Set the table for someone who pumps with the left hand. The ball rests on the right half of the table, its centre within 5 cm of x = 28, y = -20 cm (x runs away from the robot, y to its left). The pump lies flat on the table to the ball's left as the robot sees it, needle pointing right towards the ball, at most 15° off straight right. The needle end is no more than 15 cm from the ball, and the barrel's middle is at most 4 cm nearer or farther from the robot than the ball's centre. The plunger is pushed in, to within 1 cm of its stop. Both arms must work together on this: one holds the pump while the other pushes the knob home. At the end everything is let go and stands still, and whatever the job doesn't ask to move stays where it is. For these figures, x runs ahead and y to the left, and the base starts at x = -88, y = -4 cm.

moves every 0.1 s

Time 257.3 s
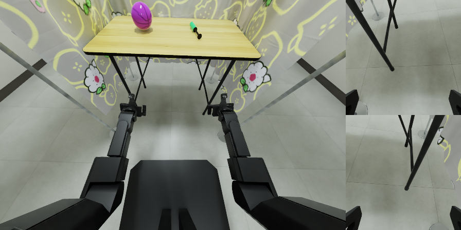C559 R575626350510553584599484498099e581603233 L440629349491555583599515501099e434603232

R500493500e500493500 L500493500e500493500 B500500498
R500486501e500486501 L502488499e501487499
R500479501e500479501 L502482499e502480499
R500474500e500474500 L501475499e501474499
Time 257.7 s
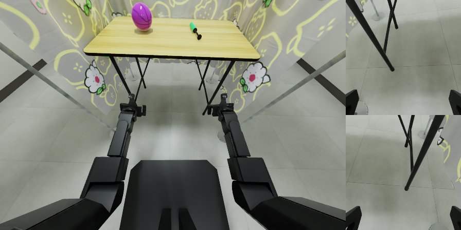C559 R575626350510553584599484499099e581603233 L440629349491555583599515501099e434604232

R500469500e499469500 L501471499e501469499
R500465501e499465501 L501467499e501465499
R500460501e499461501 L501463499e501462499
R500459501e499458500 L501460500e502458499
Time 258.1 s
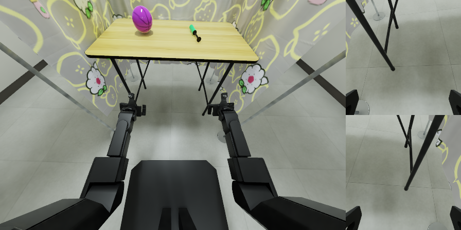C559 R575624350510554584599484498099e581603233 L440628349491556582599515501099e434604232

R501458501e499454500 L501460500e502454499
R501459501e499450500 L500461500e502450499
R500459501e498446500 L500460500e502446499
R499459501e496443499 L499459501e503442499
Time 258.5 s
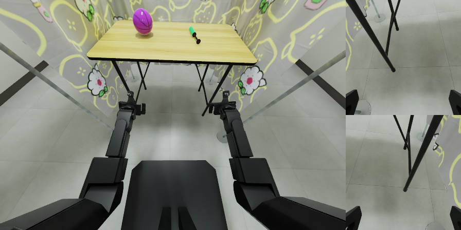C559 R576621349510554584599484498099e582603233 L441624349491556582599514501099e433603232

R499458502e494439499 L500459501e504439499
R500458502e493435499 L500459501e505435499
R500464503e492439499 L500465502e506438498
R500470503e491442499 L499472502e508442498
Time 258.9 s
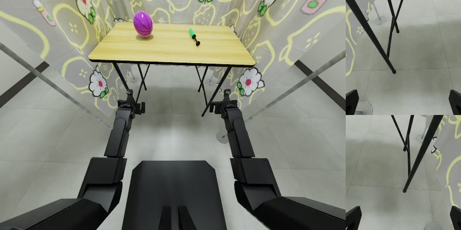C559 R576618349510554584599484498099e583602233 L441621349491555583599515501099e432603233

R500469503e491438499 L499471501e508438498
R500472502e491441499 L499474500e508441498
R499467503e491437499 L499469501e508437498
R500471502e491440499 L499472500e508440498
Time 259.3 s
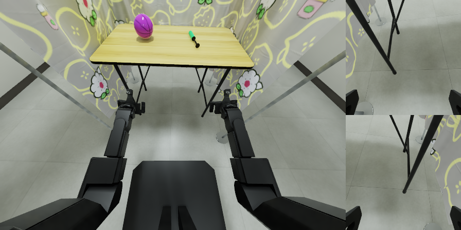C559 R576618349510554584599484498099e583602233 L441621349491556583599515501099e432603233

R500467503e491436499 L499468501e508436497
R500471502e491439498 L499472501e508439498
R500473503e491442498 L499475501e508442497
R500470502e491438498 L499471501e508438497
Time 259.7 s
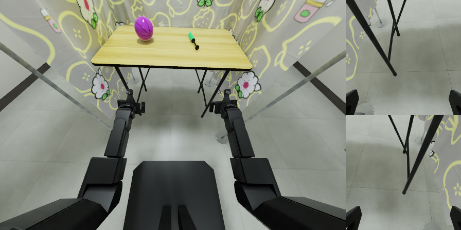C559 R576618349510554584599484498099e583602233 L441621349491555583599515501099e432603233

R500472501e491441498 L499474500e508441497
R500468502e491437498 L499469501e508437498
R500472502e491440498 L499473500e508440497
R500468502e491436498 L499469501e508436497
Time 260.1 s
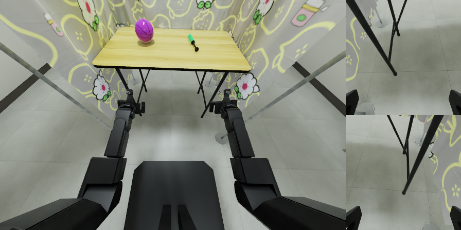C559 R576618349510554584599484498099e583602233 L441621349491556583599515501099e432603233

R500471502e491439498 L499472500e508439498
R500473502e491442498 L499475501e508442497
R500470502e491438498 L499471501e508438498
R500472502e491441498 L499474500e508441497
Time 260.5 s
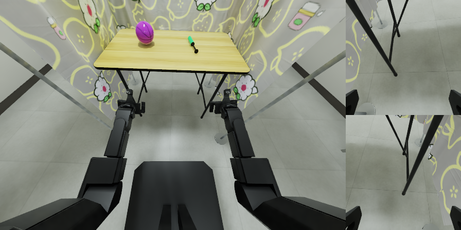C559 R576618349510554584599484498099e583602233 L441621349491555583599515501099e432603233

R500468502e491437498 L499469501e508437497
R500472502e491440498 L499473500e508440497
R500467502e491436498 L499469501e508436497
R500471502e491439498 L499472500e508439497
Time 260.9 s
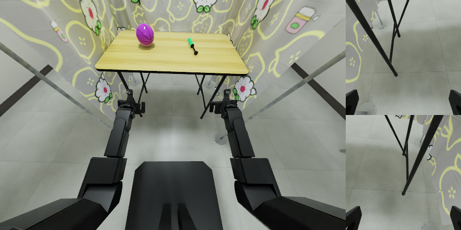C559 R576618349510554584599484498099e583602233 L441621349491556582599515501099e432603233

R500473503e491442498 L499475501e508442497
R500472502e490440498 L499472501e508439498
R500474501e491443498 L499476500e508442497
R500477502e491446498 L499478500e508445497
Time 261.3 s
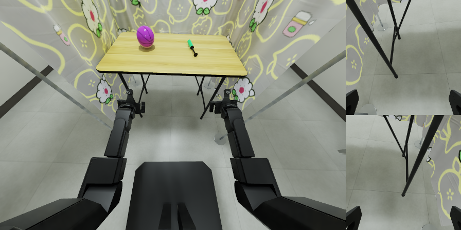C559 R576618350510553584599484498099e583602233 L441621349491555583599515501099e432603233

R500480501e490449498 L499482500e508448497
R500483501e491452498 L500484499e508451498
R501484500e492455498 L500484499e508454498
R500484500e492458498 L500484498e507457498
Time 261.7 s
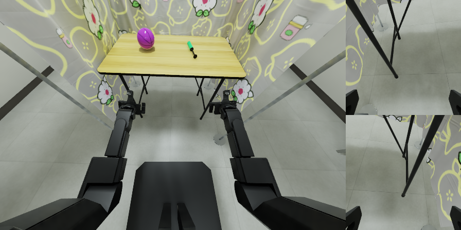C559 R576620350510553584599484499099e583602233 L440623349491555583599515501099e432603233

R500484500e492461499 L499484499e506460498
R500483500e493463498 L499484499e506463498
R501483500e495466499 L499484499e505465498
R500483500e496468499 L501483499e505468499
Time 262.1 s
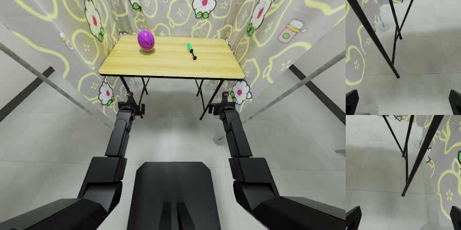C559 R576623350510554584599484498099e582603233 L439626350490555583599516501099e432603233

R499484500e496471499 L503484500e505471499
R499483500e497474499 L503484500e505474499
R500483500e498477499 L502484499e503477499
R501482500e499479499 L500483499e501479499
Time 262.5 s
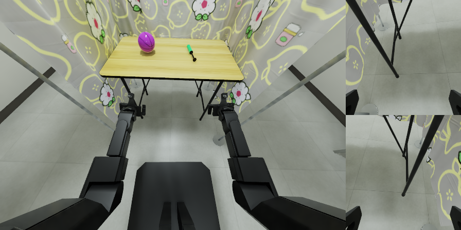C559 R576625350510554584599484498099e581603233 L440629350491555583599515501099e433603233

R500484500e499482499 L500484500e501482499
R500487500e499485500 L500487500e501485499
R499490500e499488500 L500490500e501488499
R500493500 L500493500
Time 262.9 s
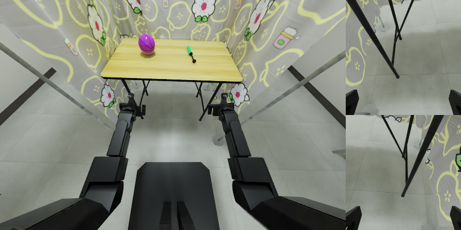C559 R576625350510554584599484498099e581603233 L439628350491555583599515501099e433604233

R499496501 L501496500
R500498501
hold
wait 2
R497489500499494495500 L509490496500505499492
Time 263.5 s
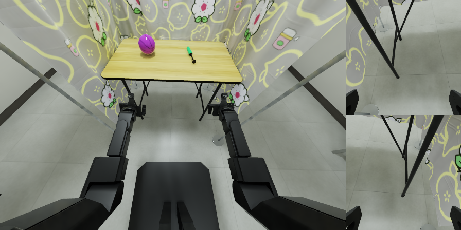C559 R575626350509555583599484500099e582602233 L440629349492556583599515500097e433603232

R494479500497488490500 L517479493500510498492
R496467502499485486500 L518469492502511498487
R498461504500485486500 L517466493503511499492
R494461505500485487500 L514468492502512500488
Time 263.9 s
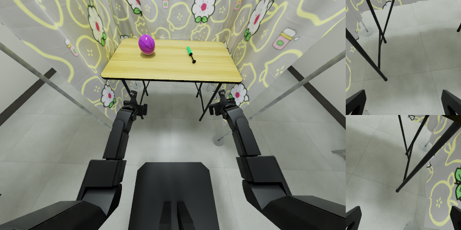C559 R573618349502559580593468521099e591599235 L450620346507556582598510485081e431603231

R492462504500485488500 L514469491502512500492
R493464502500485487500 L516469492502512500487
R493464503500485488500 L517469492502512500492
R492464503499485488500 L517469492502512499488
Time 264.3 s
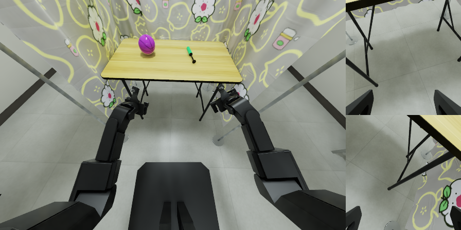C559 R570607349497563577579454541099e601593241 L458611342523556579595507468064e427602231

R492464503499485488500 L516468493502512499492
R492465502499485488500 L516466494503511500487
R493466502499485488500 L517464495503511500492
R492467501499485488500 L518464495503512499488
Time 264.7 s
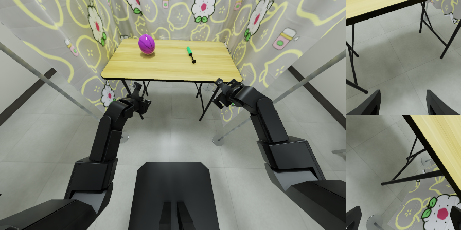C559 R568596349492568573560444558099e609585250 L466601338537556574588504453047e424600233

R493467501499485488500 L516466495503512500492
R493470501499485488500 L516467494503512500487
R495472502499485488500 L518467494503512499491
R494480500498484489500 L517467494503512499488
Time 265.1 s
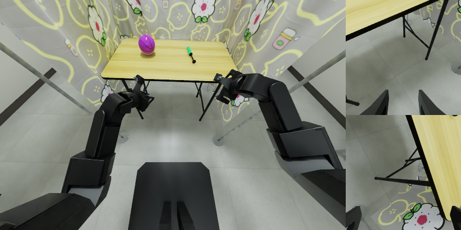C559 R564586349488572569535438570099e615576259 L474590335551554567579501439030e422599239

R496486501499485489500 L517467494503512500492
R497493500498485489500 L516468493502512500488
R498496500498484490500 L518468492502512499492
R499496501498485490500 L517469493503511500488
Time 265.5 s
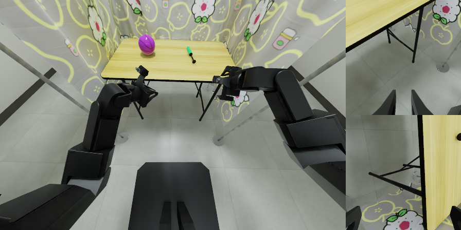C559 R562583349484575564508436577099e619568265 L483579332563552558568499427014e420596247

R502496501498486489500 L518469493503512500492
R499496501498485490500 L518470492503512500488
R501496502498486489500 L516470493502512500493e484481527
R503497502499492493500 L509481495502507500500e481483518
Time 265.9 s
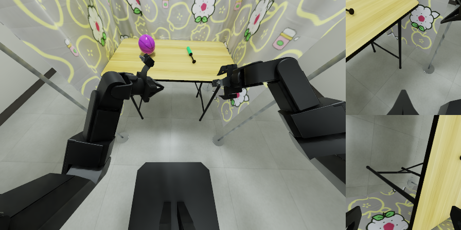C559 R560582349481579559483438577099e620561271 L491568329573549548555499417000e419593255

R503497502499492493500 L498493500503502503500
R502499499498487490500 L497500498
R501494502498486490500e508466516 L498500499
R500493502498486490500e509461516 L497500499e486491502
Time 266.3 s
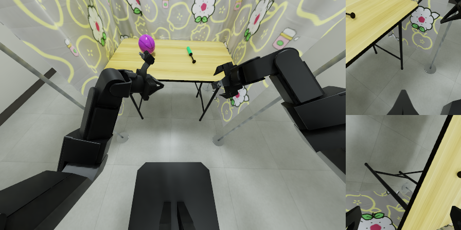C559 R558581349479582553461443572099e621553276 L491568329573549548555500416000e416591257

R506496501499486487500 L497500499e484489502
R501497499498485489500 L497500498
R497497498498484489500e504460515 L501495500
R497494498499484489500e504451516 L502495500
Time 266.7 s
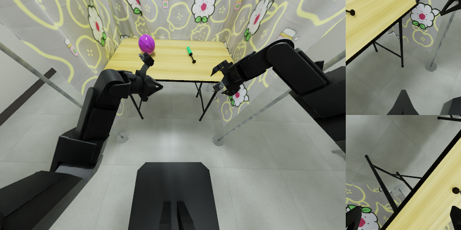C559 R557580349480586546438452562099e621540283 L490568329572550548555501416000e413589257

R501493499499485487500 L501497500
R498495500497485488500 L501498500e492493503
R493495503497488492500e492461516 Le491492502
R492495506499492495500e492468513 L497500500
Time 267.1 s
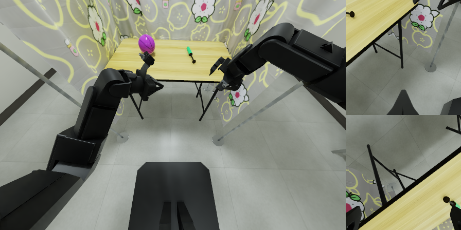C559 R556578351484589542422462550099e620524289 L490568329573550548554501416000e411587258

R493498505498495497500
R498500505498497497500
R498497506498497498500
R497496507499497498500
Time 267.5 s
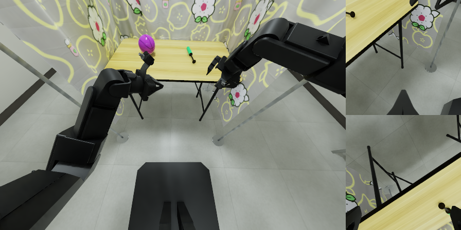C559 R554577352484591539418466546099e617518292 L490568329573550548554501416000e411587258

R497496507499497498500e491480508
R497498504498498498500e492480507 Le494495501
R501498502 Le495495501
hold
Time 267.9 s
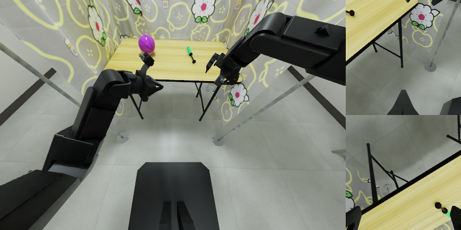C559 R553576355485591538416468544099e615514294 L490568329572550547554501416000e409586258

R500502499 L501497501
L501497501
L501498501
hold
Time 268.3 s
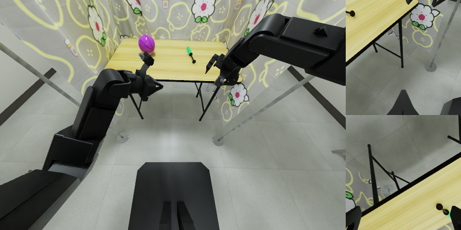C559 R553577354485592537416468545099e615514295 L490568329572550548554501416000e409586258

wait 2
B505500500
B510500501
B515500501
B519500501
B520500501
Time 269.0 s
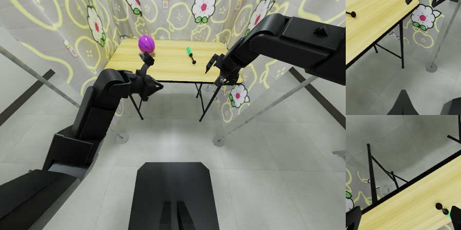C559 R553576354485592537416468545099e615513294 L490568329573550548554501416000e409586258

B521500502
B520500502
B520500501
B520500501
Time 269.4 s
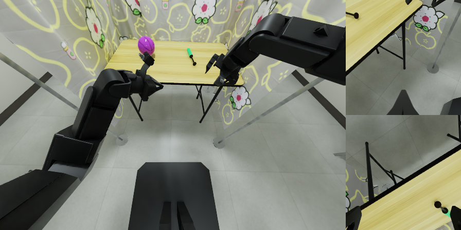C559 R553576354485592537416468545099e615513294 L490568329573550548554501416000e409586258

B520500501
B521500502
B521500502
B521500502
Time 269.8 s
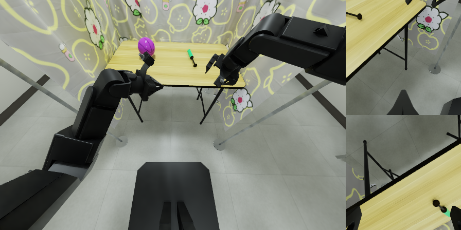C559 R553576354485592537416468545099e615513294 L490568329573550548554501416000e410586258

B520500502
B520500501
B520500501
B520500502
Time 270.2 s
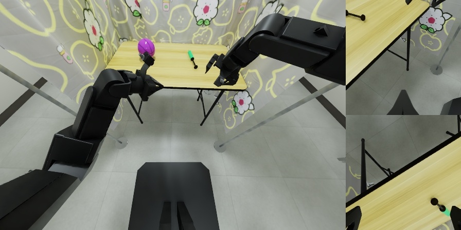C559 R553576354485592537416468545099e615513294 L490568329573550548554501416000e409586258

B520500502
B521500502
B521500501
B521500501
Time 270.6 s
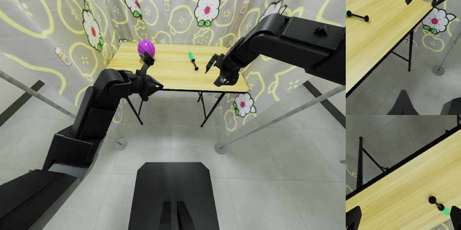C559 R553576354485592537416468545099e615513294 L490568329573550548554501416000e409586258

B520500502
B520500502
B520500502
B520500502
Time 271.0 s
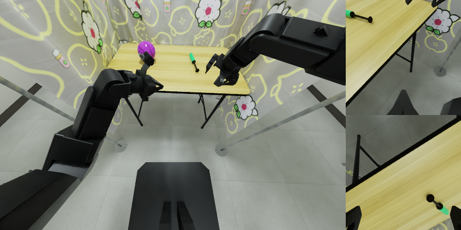C559 R553576354485592537416468545099e615513294 L490568329573550548554501416000e410586258

B520500501
B520500501
B520500502
B521500502
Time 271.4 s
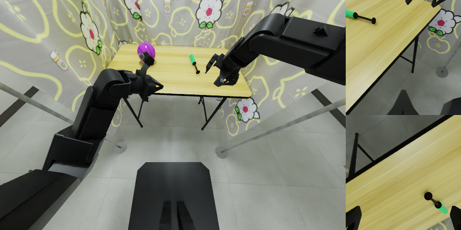C559 R553576354485592537416468545099e615513294 L490568329573550548554501416000e410586258

B521500502
B521500502
B521500501
B520500501
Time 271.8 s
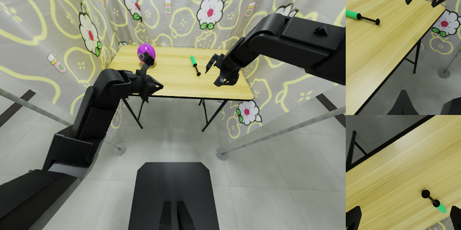C559 R553576354485592537416468545099e615513294 L490568329573550548554501416000e409586258

B520500502
B520500502
B520500502
B520500502
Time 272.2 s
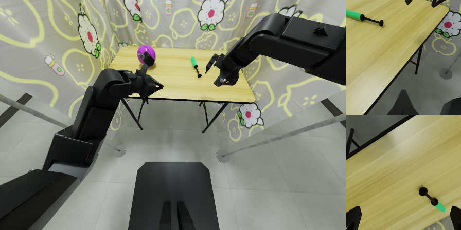C559 R553576354485592537416468545099e615513294 L490568329573550548554501416000e409586258

B520501502
B521501501
B521501501
B521501501
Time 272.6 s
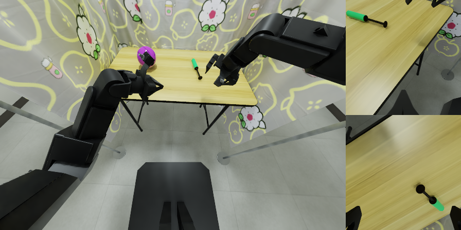C559 R553576354485592537416468545099e615513294 L490568329573550548554501416000e409586258

B521501502
B520501502
B520501502
B520501502
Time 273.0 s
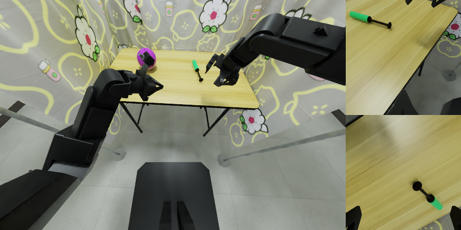C559 R553576354485592537416468545099e615513294 L490568329573550548554501416000e410586258

B520500502
B520500501
B520500501
B521501501
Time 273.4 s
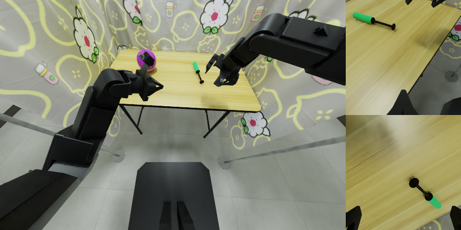C559 R553576354485592537416468545099e615513294 L490568329573550548554501416000e409586258

B521501502
B521501502
B521501502
B520501502
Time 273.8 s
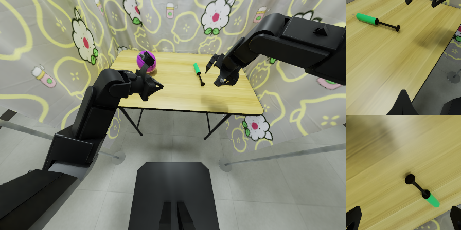C559 R553576354485592537416468545099e615513294 L490568329573550548554501416000e409586258

B520501501
B520501501
B520501501
B520501502
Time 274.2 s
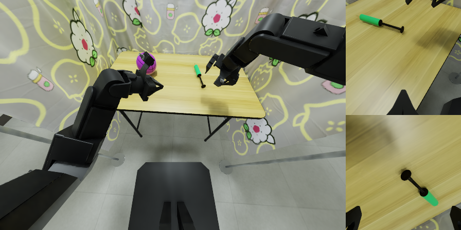C559 R553576354485592537416468545099e615513294 L490568329573550548554501416000e409586258

B521501502
B521501502
B521501502
B521501501
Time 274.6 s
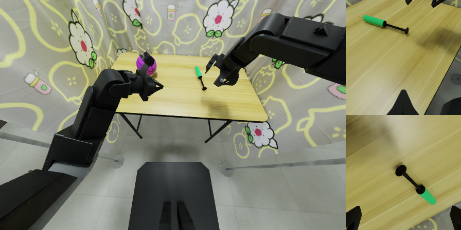C559 R553576354485592537416468545099e615513294 L490568329573550548554501416000e409586258

B520501502
B520500502
B520500502
B520500501
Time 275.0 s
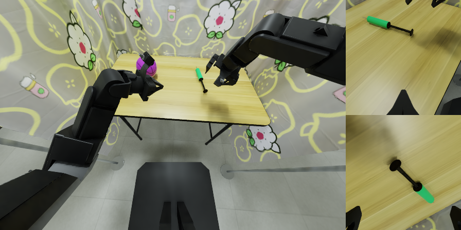C559 R553576354485592537416468545099e615513294 L490568329573550548554501416000e409586258

B520501501
B520501501
B520501502
B521501502
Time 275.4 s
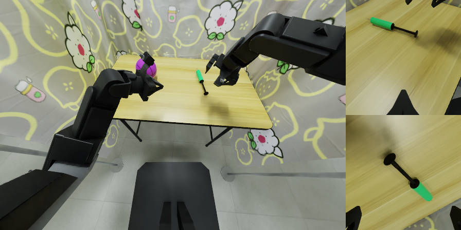C559 R553576354485592537416468545099e615513294 L490568329573550548554501416000e409586258

B521501502
B521501502
B521501502
B520501501
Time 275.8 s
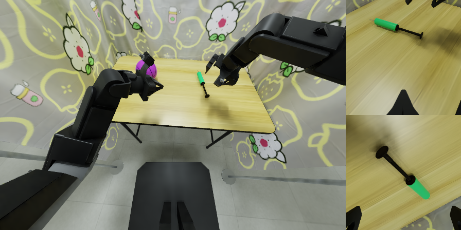C559 R553576354485592537416468545099e615513294 L490568329573550548554501416000e409586258

B520501501
B520501502
B520501502
B520501502
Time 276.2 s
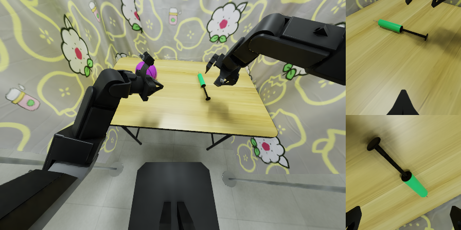C559 R553576354485592537416468545099e615513294 L490568329573550548554501416000e409586258

B521501502
B521501501
B521501501
B521500502
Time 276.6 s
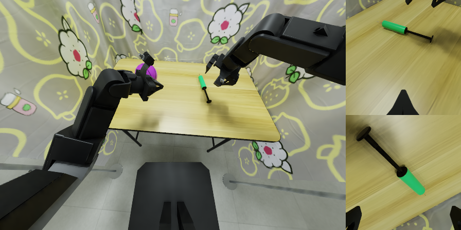C559 R553576354485592537416468545099e615513294 L490568329573550548554501416000e409586258

B520500502
B520501502
B520501502
B520501501
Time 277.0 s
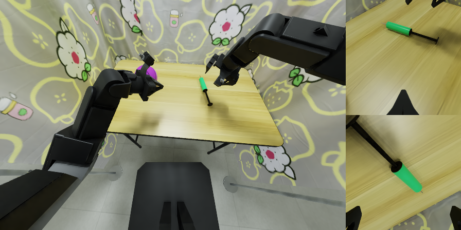C559 R553576354485592537416468545099e615513294 L490568329573550548554501416000e409586258

B520501501
B521501502
B521501502
B516501501
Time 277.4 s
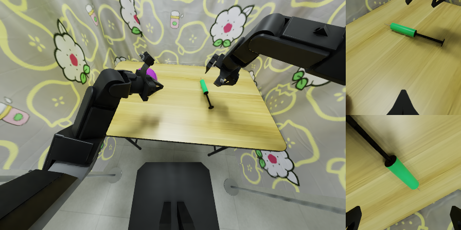C559 R553576354485592537416468545099e615513294 L490568329573550548554501416000e410586258

B511501501
B506501500
hold
hold
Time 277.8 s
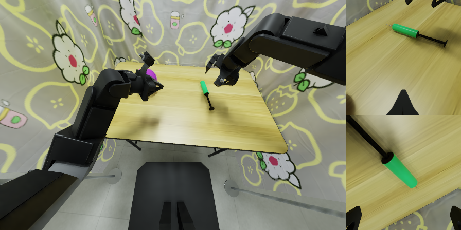C559 R553576354485592537416468545099e614513295 L490568329573550548554501416000e409586258

hold
R500506506497494497500
R499512513494488495500
R502514520494488492500
R502514521494489491500
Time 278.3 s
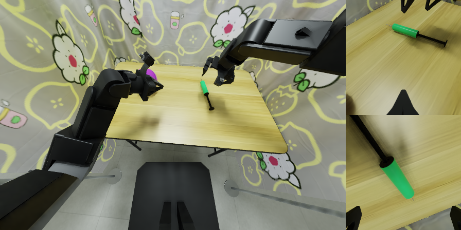C559 R551582358484595525408476531099e608507299 L490568329573550548554501416000e409586258

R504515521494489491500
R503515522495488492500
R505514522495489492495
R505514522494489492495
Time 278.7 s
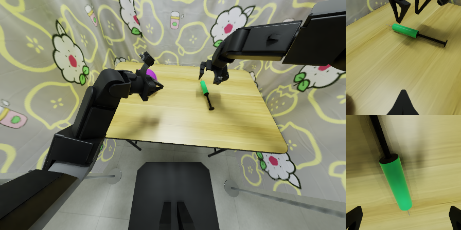C559 R550589364489599512402487513096e596504306 L490568329573550548554501416000e410586258

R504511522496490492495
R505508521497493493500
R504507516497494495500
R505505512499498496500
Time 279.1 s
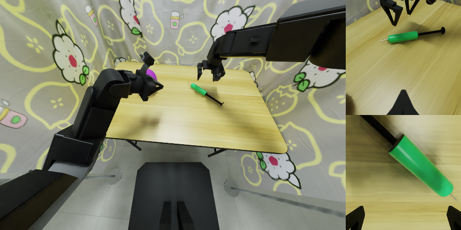C559 R550592370494600506400494502092e586505310 L490568329573550548554501416000e410586258

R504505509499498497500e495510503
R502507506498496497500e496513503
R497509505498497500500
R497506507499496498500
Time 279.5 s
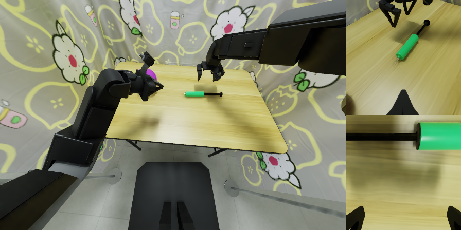C559 R550594372497600503400497496092e584508311 L490568329573550548554501416000e410586258

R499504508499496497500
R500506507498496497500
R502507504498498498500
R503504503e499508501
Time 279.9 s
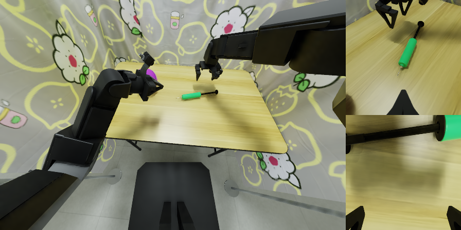C559 R550595374500600501400500491092e580509313 L490568329573550548554501416000e410586258

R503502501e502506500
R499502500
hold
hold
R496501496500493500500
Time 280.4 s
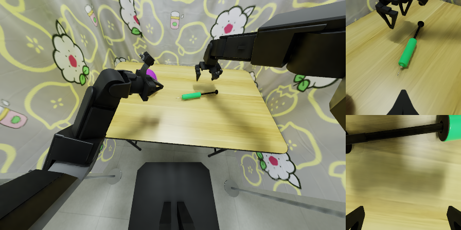C559 R549596374499600501401499489092e580510313 L490568329573550548554501416000e410586258

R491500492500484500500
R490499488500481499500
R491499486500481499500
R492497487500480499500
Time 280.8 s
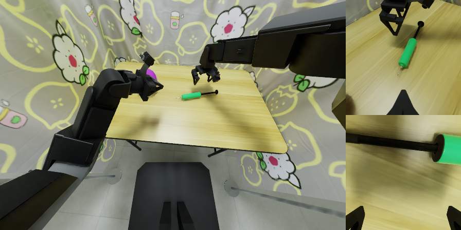C559 R544597370499600499407499463092e581510312 L490568329573550548554501416000e410586258

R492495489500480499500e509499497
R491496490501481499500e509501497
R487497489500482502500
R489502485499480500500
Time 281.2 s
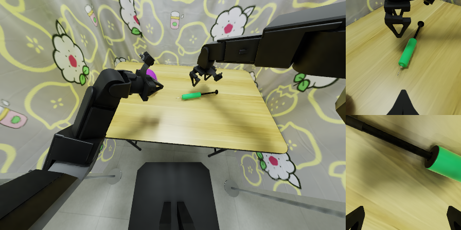C559 R540595367499600501421500439092e583510312 L490568329573550548554501416000e410586258

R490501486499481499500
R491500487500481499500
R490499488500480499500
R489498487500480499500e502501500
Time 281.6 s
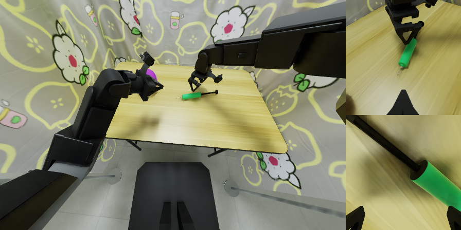C559 R537597362500600500441500419092e583510312 L490568329573550548554501416000e410586258

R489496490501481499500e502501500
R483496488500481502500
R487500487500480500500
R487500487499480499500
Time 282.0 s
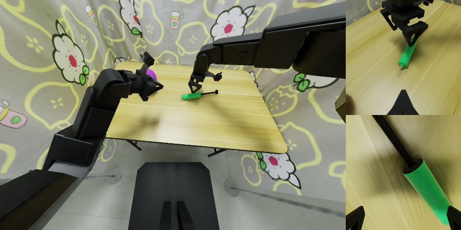C559 R533596358500600500466500406092e583509312 L490568329573550548554501416000e410586258

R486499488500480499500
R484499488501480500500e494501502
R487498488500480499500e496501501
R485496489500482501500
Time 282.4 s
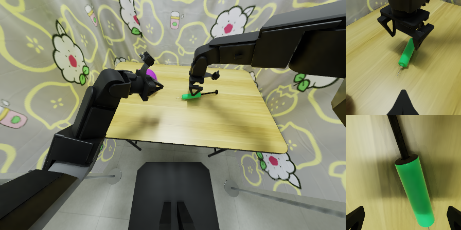C559 R529596354501600500493500400092e581509312 L490568329573550548554501416000e410586258

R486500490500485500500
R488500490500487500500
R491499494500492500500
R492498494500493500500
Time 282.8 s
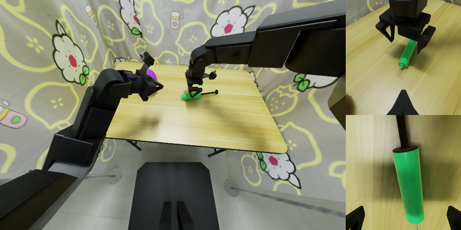C559 R526596351500600500507500400092e579509313 L490568329573550548554501416000e410586258

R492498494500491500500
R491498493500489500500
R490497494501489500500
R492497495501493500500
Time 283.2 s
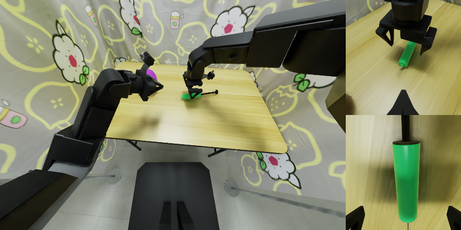C559 R525597350500600500518500402092e578510313 L490568329573550548554501416000e410586258

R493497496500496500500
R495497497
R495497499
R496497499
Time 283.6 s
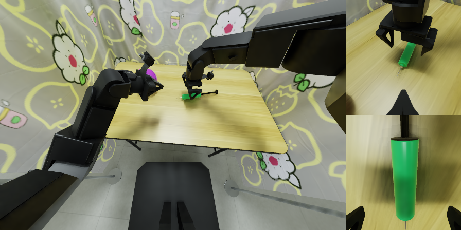C559 R524597349500600500520500402092e577510313 L490568329573550548554501416000e410586258

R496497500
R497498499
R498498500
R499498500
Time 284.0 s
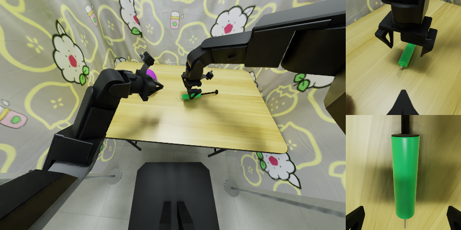C559 R523597349500600500521500402092e576510314 L490568329573550548554501416000e410586258

hold
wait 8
R495511499500499500484
R489523497500498500484
R491529496499500500480
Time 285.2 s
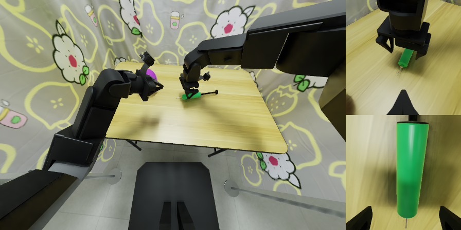C559 R520600348500600501525501403072e574511314 L490568329573550548554501416000e410586258

R499531497498501500488
R506518501499502499480
R507507503500503499487
R504503501500502499494
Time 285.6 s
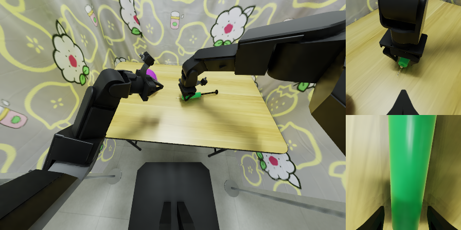C559 R519606348499600501525501403047e573516315 L490568329573550548554501416000e410586258

R505503501
R504503500
R504503500
R504502500499501500491
R504502500499501500491
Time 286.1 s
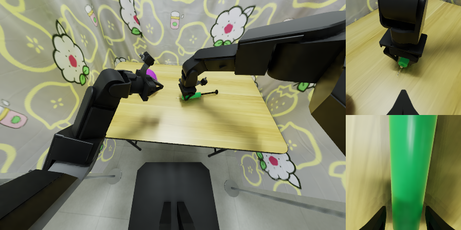C559 R519606348499600501524501403041e573516315 L490568329573550548554501416000e410586258

R504502501499501499495
R502501500
hold
hold
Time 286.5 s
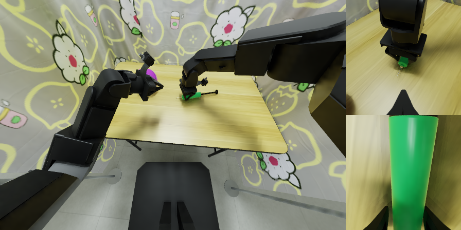C559 R520607348500600501524501403038e572516315 L490568329573550548554501416000e410586258

R499499499500500501462
R499499499500500501462
R500499499500500500471
R499499499500500500471
R499499499500500500471
R500487499499502501490
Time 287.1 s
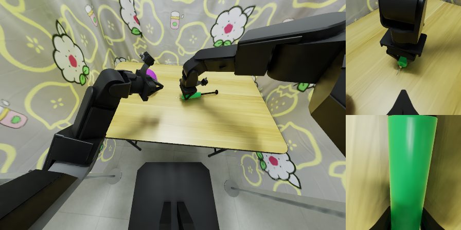C559 R520606348500600500523500403030e573516315 L490568329573550548554501416000e410586258

R500475499499504501490
R503474502499510501490
R506475506500515502490
R508483505499516502490
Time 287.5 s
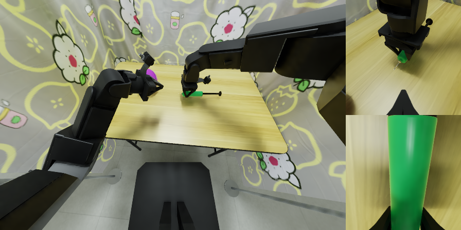C559 R521600348498600496505496400030e576513314 L490568329573550548554501416000e410586258

R507486500497517503490
R506485503498517503490
R506484502498517503490
R506484503498518502490
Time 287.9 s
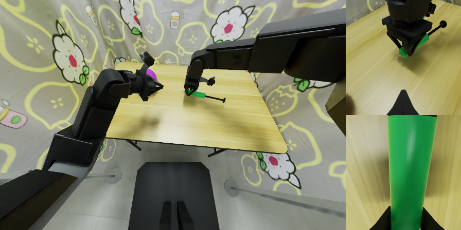C559 R523597348493599492477491403030e582513312 L490568329573550548554501416000e409586258

R505483502498517502490
R505483501498516503490 Le496496501
R506483501497517503490 Le496495501
R506483502497517503490
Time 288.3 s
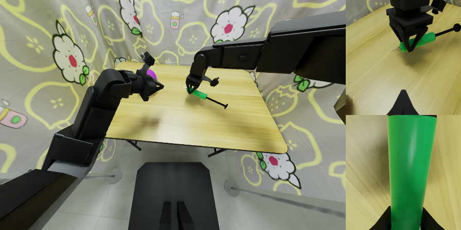C559 R526594348488599489452484413030e587512310 L491568329573550548554501416000e409586258

R505484503498517503490 L498499500
R505483502498517503490 L499498500
R505483501498517502490
R505483501498517502490
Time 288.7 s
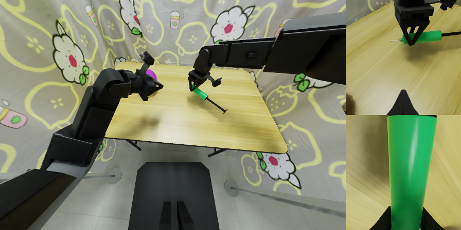C559 R528591349482598489431479431030e592511309 L490568329572550548555501416000e409586258

R504482500498516503490
R504482501498516503490
R505482502498517503490
R504483502498517503490
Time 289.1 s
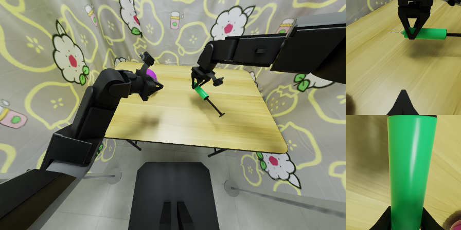C559 R530587349477597489416474453030e596510307 L490568329572550548554501416000e409585258

R504482502498517503490
R504483502499517503490
R504483502499517503490
R504485501500517503490
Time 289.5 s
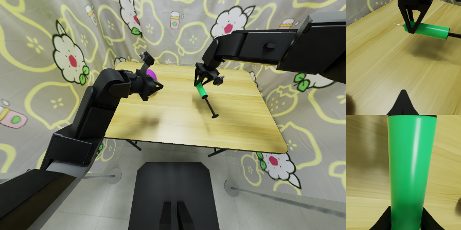C559 R533584350471596493407470479030e600510305 L490568329572550548554501416000e409585258

R505487502501517502490
R504490500501516502490
R504491500501517501490
R503492498500517502490
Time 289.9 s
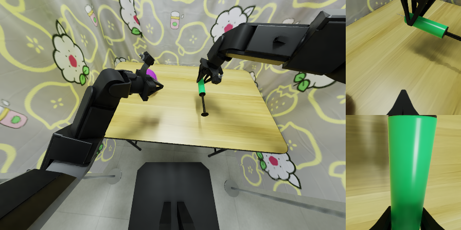C559 R535581351470595502405470505030e603511303 L490568329572550548554501416000e409585258

R503494498500517502490
R504494499500517501490
R504493500501517502490
R503492500501517502490
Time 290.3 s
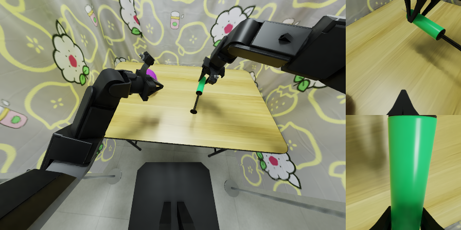C559 R538580351472595511410470531030e605516301 L490568329572550548554501416000e408585259

R504493499501517502490
R502493500501517503490 L500502503500503499500
R501493500501517503490 L500504506500505498500
R500493501501517503490 L496509512499505500500
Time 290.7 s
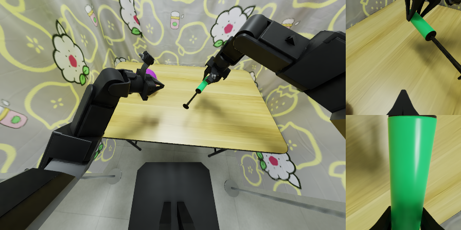C559 R543580352478595520422470555030e608527299 L491567329577547544549501413000e408584259

R495491500501517504490e498522497 L497511512499505499500
R494492501501517505490e500507498 L497510512499505499500
R513492513503521499490 L497511510498506499500
R511493508499522502490 L496511513499505500500
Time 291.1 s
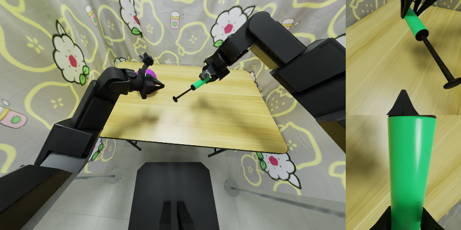C559 R539577351477594527440465572030e608533298 L491570332582545536539501408000e406582262

R514499507499521500490e511475497 L496511513499505499500
R518502503499517497490e512472497 L497510511498505499500
R515492505502515498490 L496510511498503500500
R507493502502511499490 L497507509499502500500
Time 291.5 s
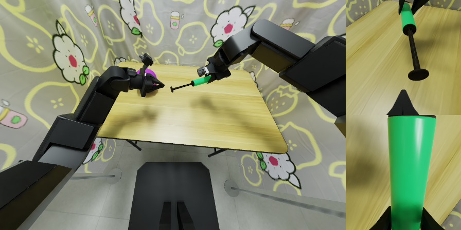C559 R544578353486594531461466586030e611528297 L491572335585543530532501405000e406579266

R503494498501510499490 L498508507499503499500
R504493500501512500490 L499507507499505499500
R505492501501510500490 L498507509499503500500
R504493500501505500490 L498505507
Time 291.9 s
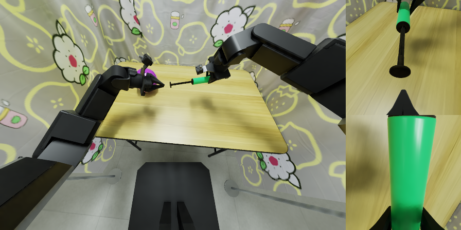C559 R545578352491594532475467591030e612527296 L491574337587542525527501404000e406578268

R501494500 L499504503
R501494500 L500503501
R501494501 L500503501
R501494501 L500503501
R501494501 L500503501
R501495501 L501503501
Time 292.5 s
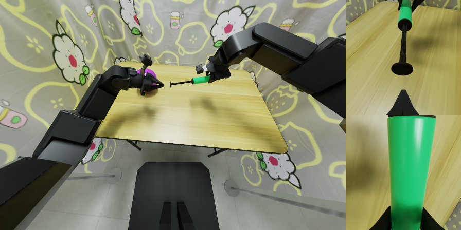C559 R546577352491594533475466591030e612527296 L490574337587542525527501404000e406578268

R501497501 L501502500
R500498500
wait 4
L511503503
L521507506
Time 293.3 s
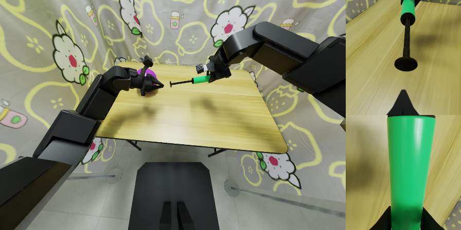C559 R546577352491594533475466591030e612526296 L491577339586544526528502404000e407578269

L533504506
L537499506
L536494508
Re500492501 L537492508
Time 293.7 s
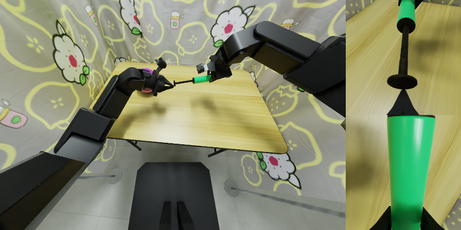C559 R546576353492594533476466591030e613526296 L503579341586545525528501404000e416581273

R498500499e499492502 L539491507
L539492507
L533492506
L528492505
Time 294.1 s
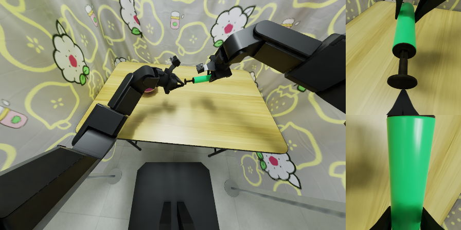C559 R546576353492594534475465591030e613524296 L515579344586544525528501404000e425582279

L519492503
L514492502
L509492501
L508492501
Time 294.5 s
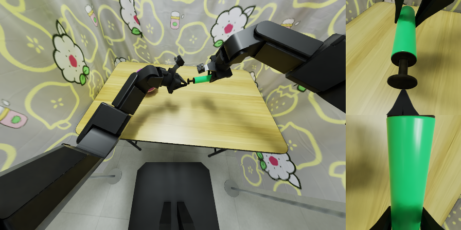C559 R547576353492594534476466591030e613524296 L518579345586544525528500404000e427582280

R495504503499501500490 L494485498
R491509506498503500490 L482477495
R483517514496507499490 L475475496502501498514
R479523519494509499490 L472479500503499499510
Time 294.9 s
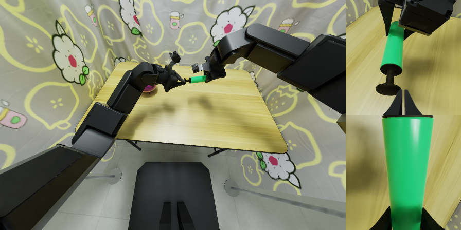C559 R541580355493595532480468592029e608525299 L513574343587543523526499403006e424581279

R482527519493510500490 L474486503501499500507
R487528519493512499490e469504517 L476487502501500499517
R488527521493513499490e467502517 L475488504502499500517
R487527522493512498490 L473488505501499500509
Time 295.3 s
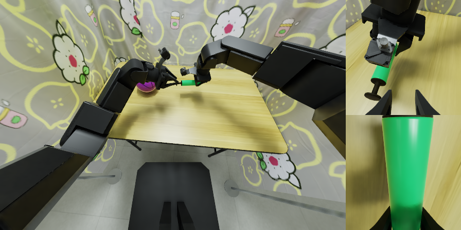C559 R533591361498597523492477597029e595528306 L505572343587543523526499404025e417579278

R492514517496508499490 L482489504
R494516516496509499490 L481490505501499500517
R492522519495511499490 L476489504501500499517
R489525519494511499490 L472491507501498500510
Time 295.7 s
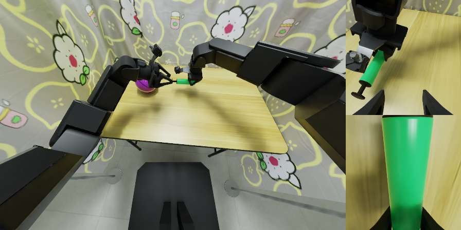C559 R527597368500598519501481598029e584530310 L498569344588543523525500403042e412576277

R492524511495508499490 L467491510500498501518
R500521508496506499490 L465490508500499501517
R506518505498505499490 L459494515500497504516
R510515504499504498490 L460496515499498505508
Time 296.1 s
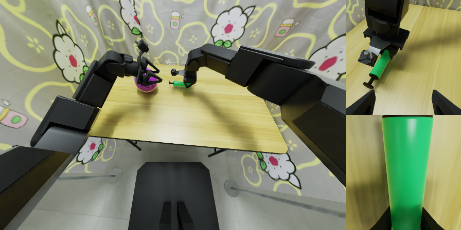C559 R524604370500599515506485599029e576533312 L485568346586546523526500403063e405570276

R506510501 L462499516498498506511
R505505502 L462501517498497507508
R503503502500502499522 L463504516498497508511
R504503502500502499522 L463503515497498507508
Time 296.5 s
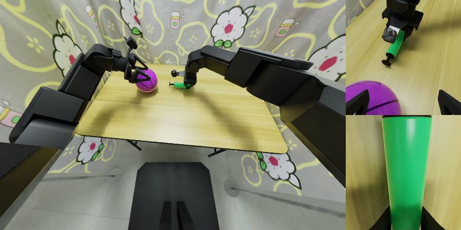C559 R525605370501599515507485599039e576533312 L471569352581555523527500404077e399563277

R501488499500502500534 L464501515497498506511
R498473496500502502518 L463502516498497507507
R493473496500500504508 L475500510498498504500
R488474499502501508507 L475500510498498504508
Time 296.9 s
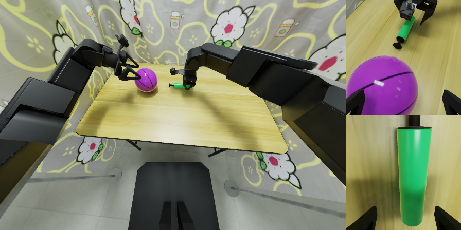C559 R523600368499599513509487599065e578533312 L460571356575562522528500404087e396557279

R478473498502503513507 L471501511498499506508
R483478497501501510500 L475499511499498504500
R480482495501501511507 L474498511499497504507
R474480496501504515507 L472501510498498505507
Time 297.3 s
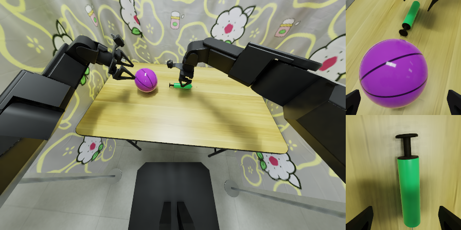C559 R514592367484597516515487598074e580533311 L452573359571567521528500404096e395552281

R478482495501502513500e506499498 L474499510498498504500
R478486493500502512507 L484496507499497501500
R477484494500503513507 L494497502
R481485494500502512500 L497498500e495491499
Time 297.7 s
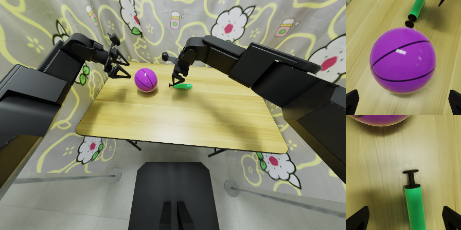C559 R503587365467593517520489597082e581534311 L447573361570569521529500404098e394549282

R479485493500502512507 L497498500e495491499
R473482493500503515507 L494497500
R478484493500502513500 L496495501
R478485493501501512507 L498494501
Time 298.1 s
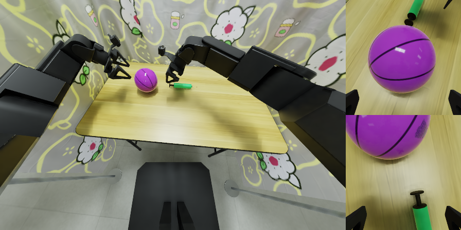C559 R495582364452586520526492596089e581537310 L447573361569570521530499405098e394548282

R476484494501502513507 L498496501
R476484492500502512500 L499497500
R483489493500500507500e496511498
R485490494500499506506e496510498
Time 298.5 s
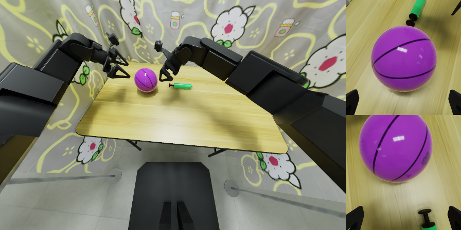C559 R487577362442578521529496596095e580541309 L446573361569569522530500405098e393547282

R486489497500501507506
R488490497500501506500
R489491497501501506500
R490492497501501505500
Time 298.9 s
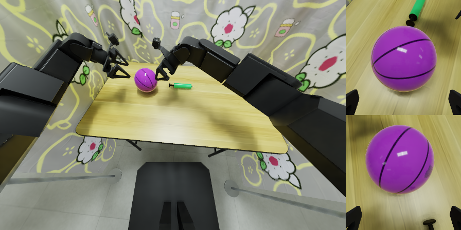C559 R484575361437574523532498595099e579544308 L446572361569569522530500405098e393547282

R492494496500500504500
R491492497500500504500
R491492498500500504500
R492492497501500504500
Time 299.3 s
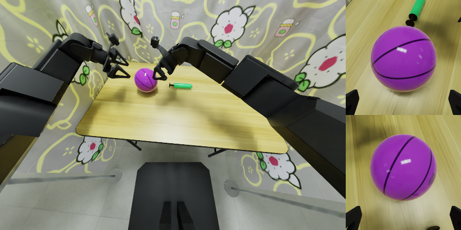C559 R481574361434571523532499595099e578545308 L446573361569569522530500405098e393547282

R495495498
R498496498
R499496499
R499496499
R499496500
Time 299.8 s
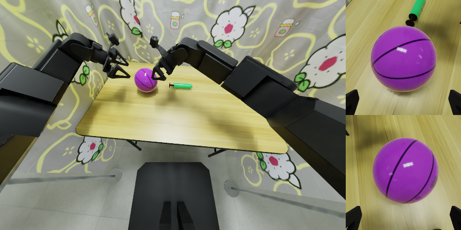C559 R480573360433570523532499595099e578546308 L446573361569569522530500405098e393547282

R500497500
R500497500
R499498499
hold
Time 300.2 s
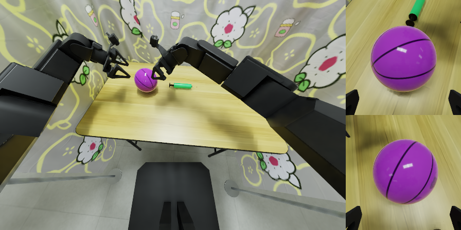C559 R480573360432570524532499595099e578546308 L446573361569569522530500405098e393548282

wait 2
R499514501 L500514500
R498529501 L500529500
R500529500 L502527500
R502534502497501498500 L505532499497500498500
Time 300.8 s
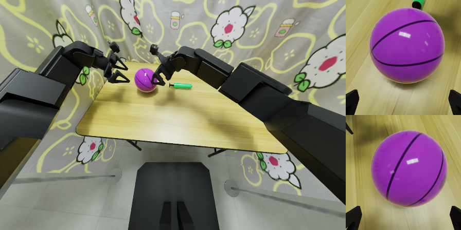C559 R478580360431568524531499595099e577549307 L443580361566571523531502405098e394551281

R500534505 L509534500
R501529504 L509526499498500497500
R499529502497501498500 L511524499497500497500
R496525506 L512523503e509507504
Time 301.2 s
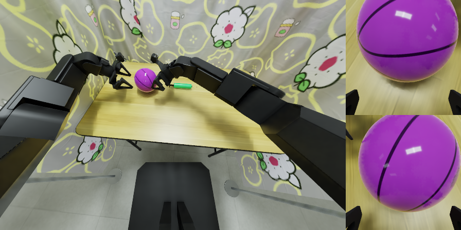C559 R477590361431568523531499595099e574552306 L444590362567570524531503405098e397556281

R493526506 L518524503499500497500e511507505
R492528504498501498500 L517525501
R494518506 L520515501
R494510506 L521509500497500498500
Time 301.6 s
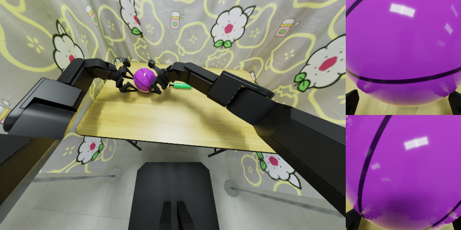C559 R472597362431568523531500595099e568553307 L448596363567571523531502405098e400557283

R494504506 L518504500
R493503504 L518504499e504499503
R494496502e492499501 L518498498e501496503
R492487499 L512491497
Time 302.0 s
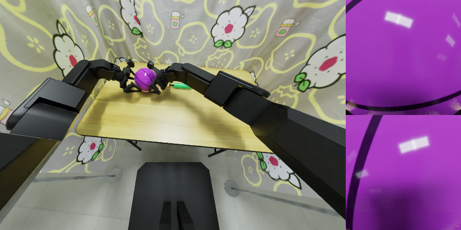C559 R472599364433571523533500594100e566553307 L452597363567571522532499405099e401557284

R491473499 L508477499
R491465498 L509468500502503499500
R491457499502498502500 L508464501503503499500
R493455499503498502500 L509464501502502499500
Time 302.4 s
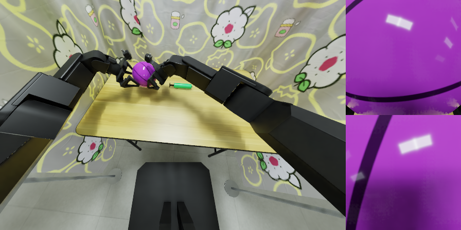C559 R471589364435572524534500594100e566551308 L452586363567570522533499405099e398554284

R494470498502498502500 L508479500
R496484498501498502500 L508492500502502500500
R496493497 L509499499
R496493497 L509499498
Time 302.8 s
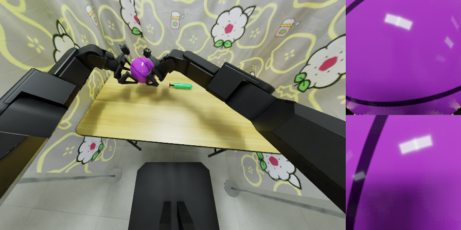C559 R471585364434571524534499594100e567550309 L452583364567571523532500405099e397551284

R496493497 L508499498
R496493497 L508499498
R495493497 L507499499
R495494498 L507499499
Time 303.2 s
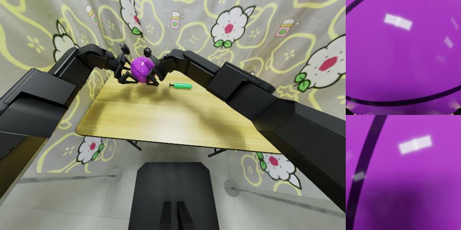C559 R471585364434571524533500594100e567550309 L452582364567570523532501405099e397551284

R495494497 L507499499
R495495497 L506499499
R495495497 L506500499
R495495497 L506500499
R495496497 L506500499
R495496497 L506500499
R495496497 L506500499
R495496497 L506500499
R495496497 L506500499
R495496497 L506500499
R495496497 L506499499
R496497497 L506499499
R496497497 L506500499
R496497497 L506500499
R507497497 L517500499
R518497497 L528500499
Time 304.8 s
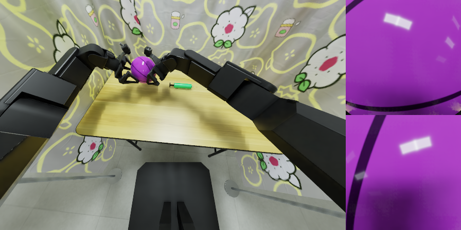C559 R473584364433571524533499594100e569549309 L454582364567570524533501406100e398552284

R530498498 L541500498
R533500497 L544500498
R525499497 L536501497
R525501496499499501500 L536502496
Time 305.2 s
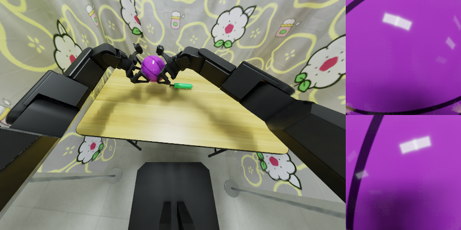C559 R486583365434571524533498595100e580548306 L467582365567570524533501406100e403555287

R528502495 L538503496
R531502496500499501500 L542503496500501499500
R530502496 L542502496
R531502496499498501500 L542502496
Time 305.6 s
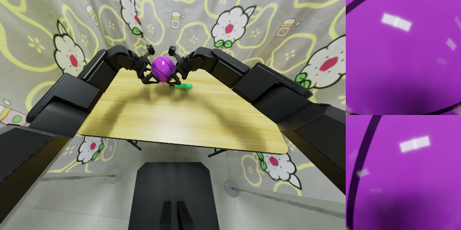C559 R499583365433571524531498595100e589548303 L480582365567570525534501406100e409559289

R529501496e519505489 L540501496
R530502497e519505488 L541500496499501499500
R530504496 L541501497
R530503496500499500500 L541501496
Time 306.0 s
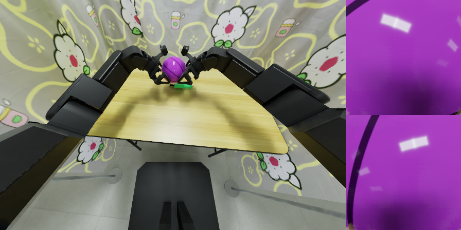C559 R513583365433571523531498595100e598548299 L494583365567570525534501406100e417562293

R530503496 L541500496500501499500
R530504496499498501500 L541500497
R529504496 L540500497499500499500
R530505497 L541500497
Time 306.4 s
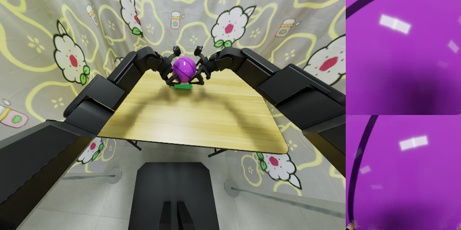C559 R527582365432570522529498596101e606545295 L508583365566570526535501406100e426564295

R531504498 L542500498
R529504498 L540500499
R529503498499499501500 L540500499
R530502499 L541498500500500500500
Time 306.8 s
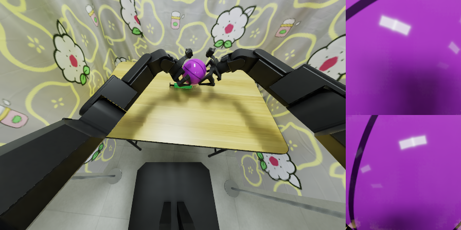C559 R540584364432570521528499596101e612543291 L521585364566571525536500407100e436565298

R529502499 L540496500e532499507
R529502499499499500500 L540494501500500499500
R530501500e505498495 L541494501
R528501500500498500500e504499496 L539494502500499499500
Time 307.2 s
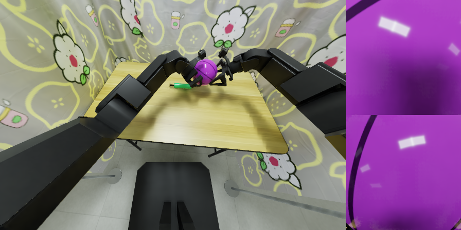C559 R554583365432571520527499596101e616541289 L535585364566571526537500407100e447565300

R527505500 L538498501
R529510499 L540503501
R522510498 L533501500
R516517499 L527509501
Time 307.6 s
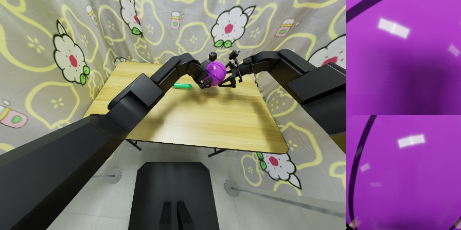C559 R566586365432570520527498596101e618540287 L548588364566570527537501407100e457564302

R514527500 L524518503e517489505
R508530499 L520523500e515490505
R501528498497500502500 L512521500
R497522497e493501505 L507513501
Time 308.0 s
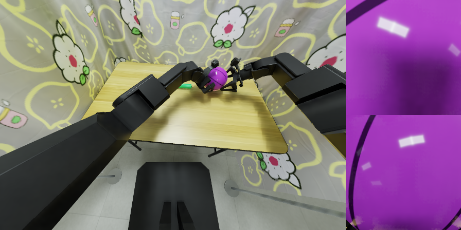C559 R572594365432570521527497596101e616542288 L553597365566570527537500407100e461562303

R495516498e495498505 L505508500
R499511496 L503501500
R501506496 L501497499
R505506496 L497496498
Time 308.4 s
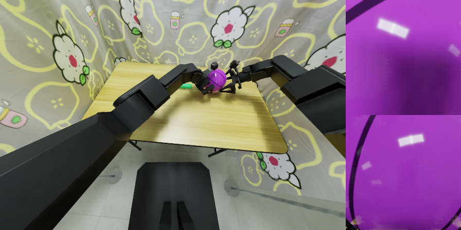C559 R572596365430569520526499596101e616541289 L553599364565571526537501407100e461562303

R508506496 L493495498e488497502
R512501496 L488492499e482497502
R517497496498501498500e506485499 L482491499
R522484498499503497500e511479496 L481477501
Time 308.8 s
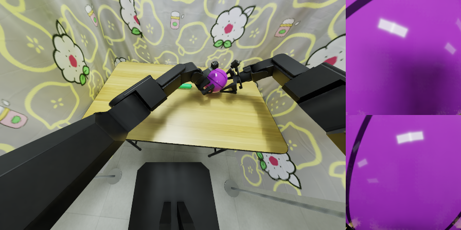C559 R571594363428568516523501597101e616538289 L551595361566571526536500407100e458562303

R527474498499503496500 L484468500
R526464499501503497500 L486458503
R525459501500504497500 L485454506
R522478500500504496500 L487467510502498499500
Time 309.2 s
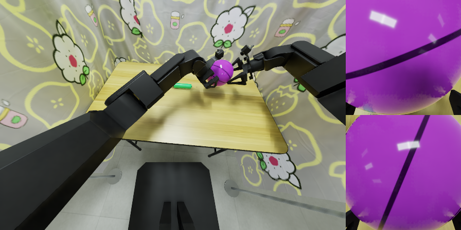C559 R573578363428567516522500598101e620531288 L551580359568569524534500406100e455561304

R520497501500504496500 L488485511502497499500
R517509498498504497500 L486503509499497502500
R517510498498504497500 L485506508499497502500e490495502
R517510499498504497500 L485506508499497502500
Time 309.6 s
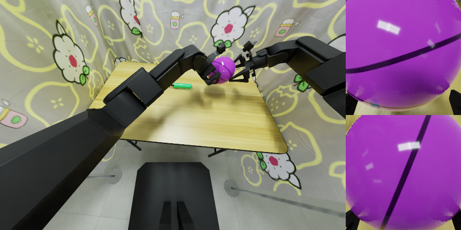C559 R574576363428567517522499598101e621529288 L550578360569568526535500406100e454559304

R517509499498504497500 L485506508499498503500
R517507499499504497500 L490501507
R513505500499503498500 L495499505
R507503499 L496500504
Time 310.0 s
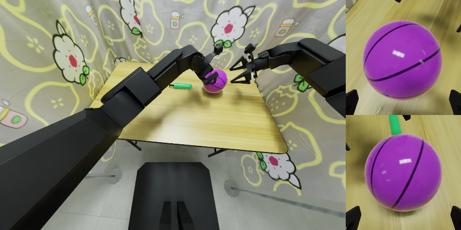C559 R577578363430569518524499597101e622529287 L548578361567569526536500407100e453559304

L496501503
L497501502
hold
hold
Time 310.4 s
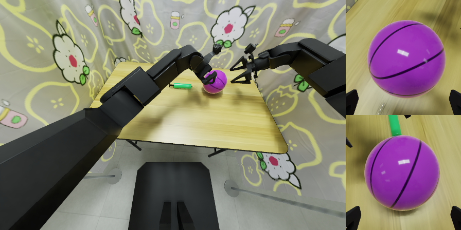C559 R577578363430569518525499597101e622529287 L547579361567570526537500407100e452559305

hold
hold
hold
hold
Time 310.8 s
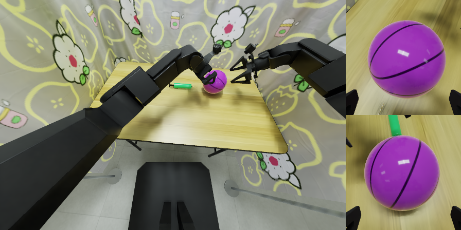C559 R577578363430569518525499597101e622529287 L547579361567570526536500407100e452559305

hold
hold
hold
hold
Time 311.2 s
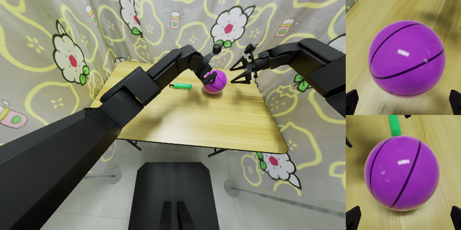C559 R577578363430569518525499597101e622529287 L547579361567570526536500407100e452558305

hold
hold
hold
hold
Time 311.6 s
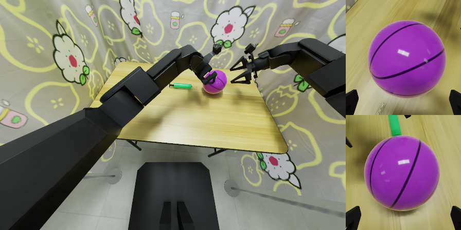C559 R577578363430569518525499597101e622529287 L547579361567570526536500407100e452558305

done
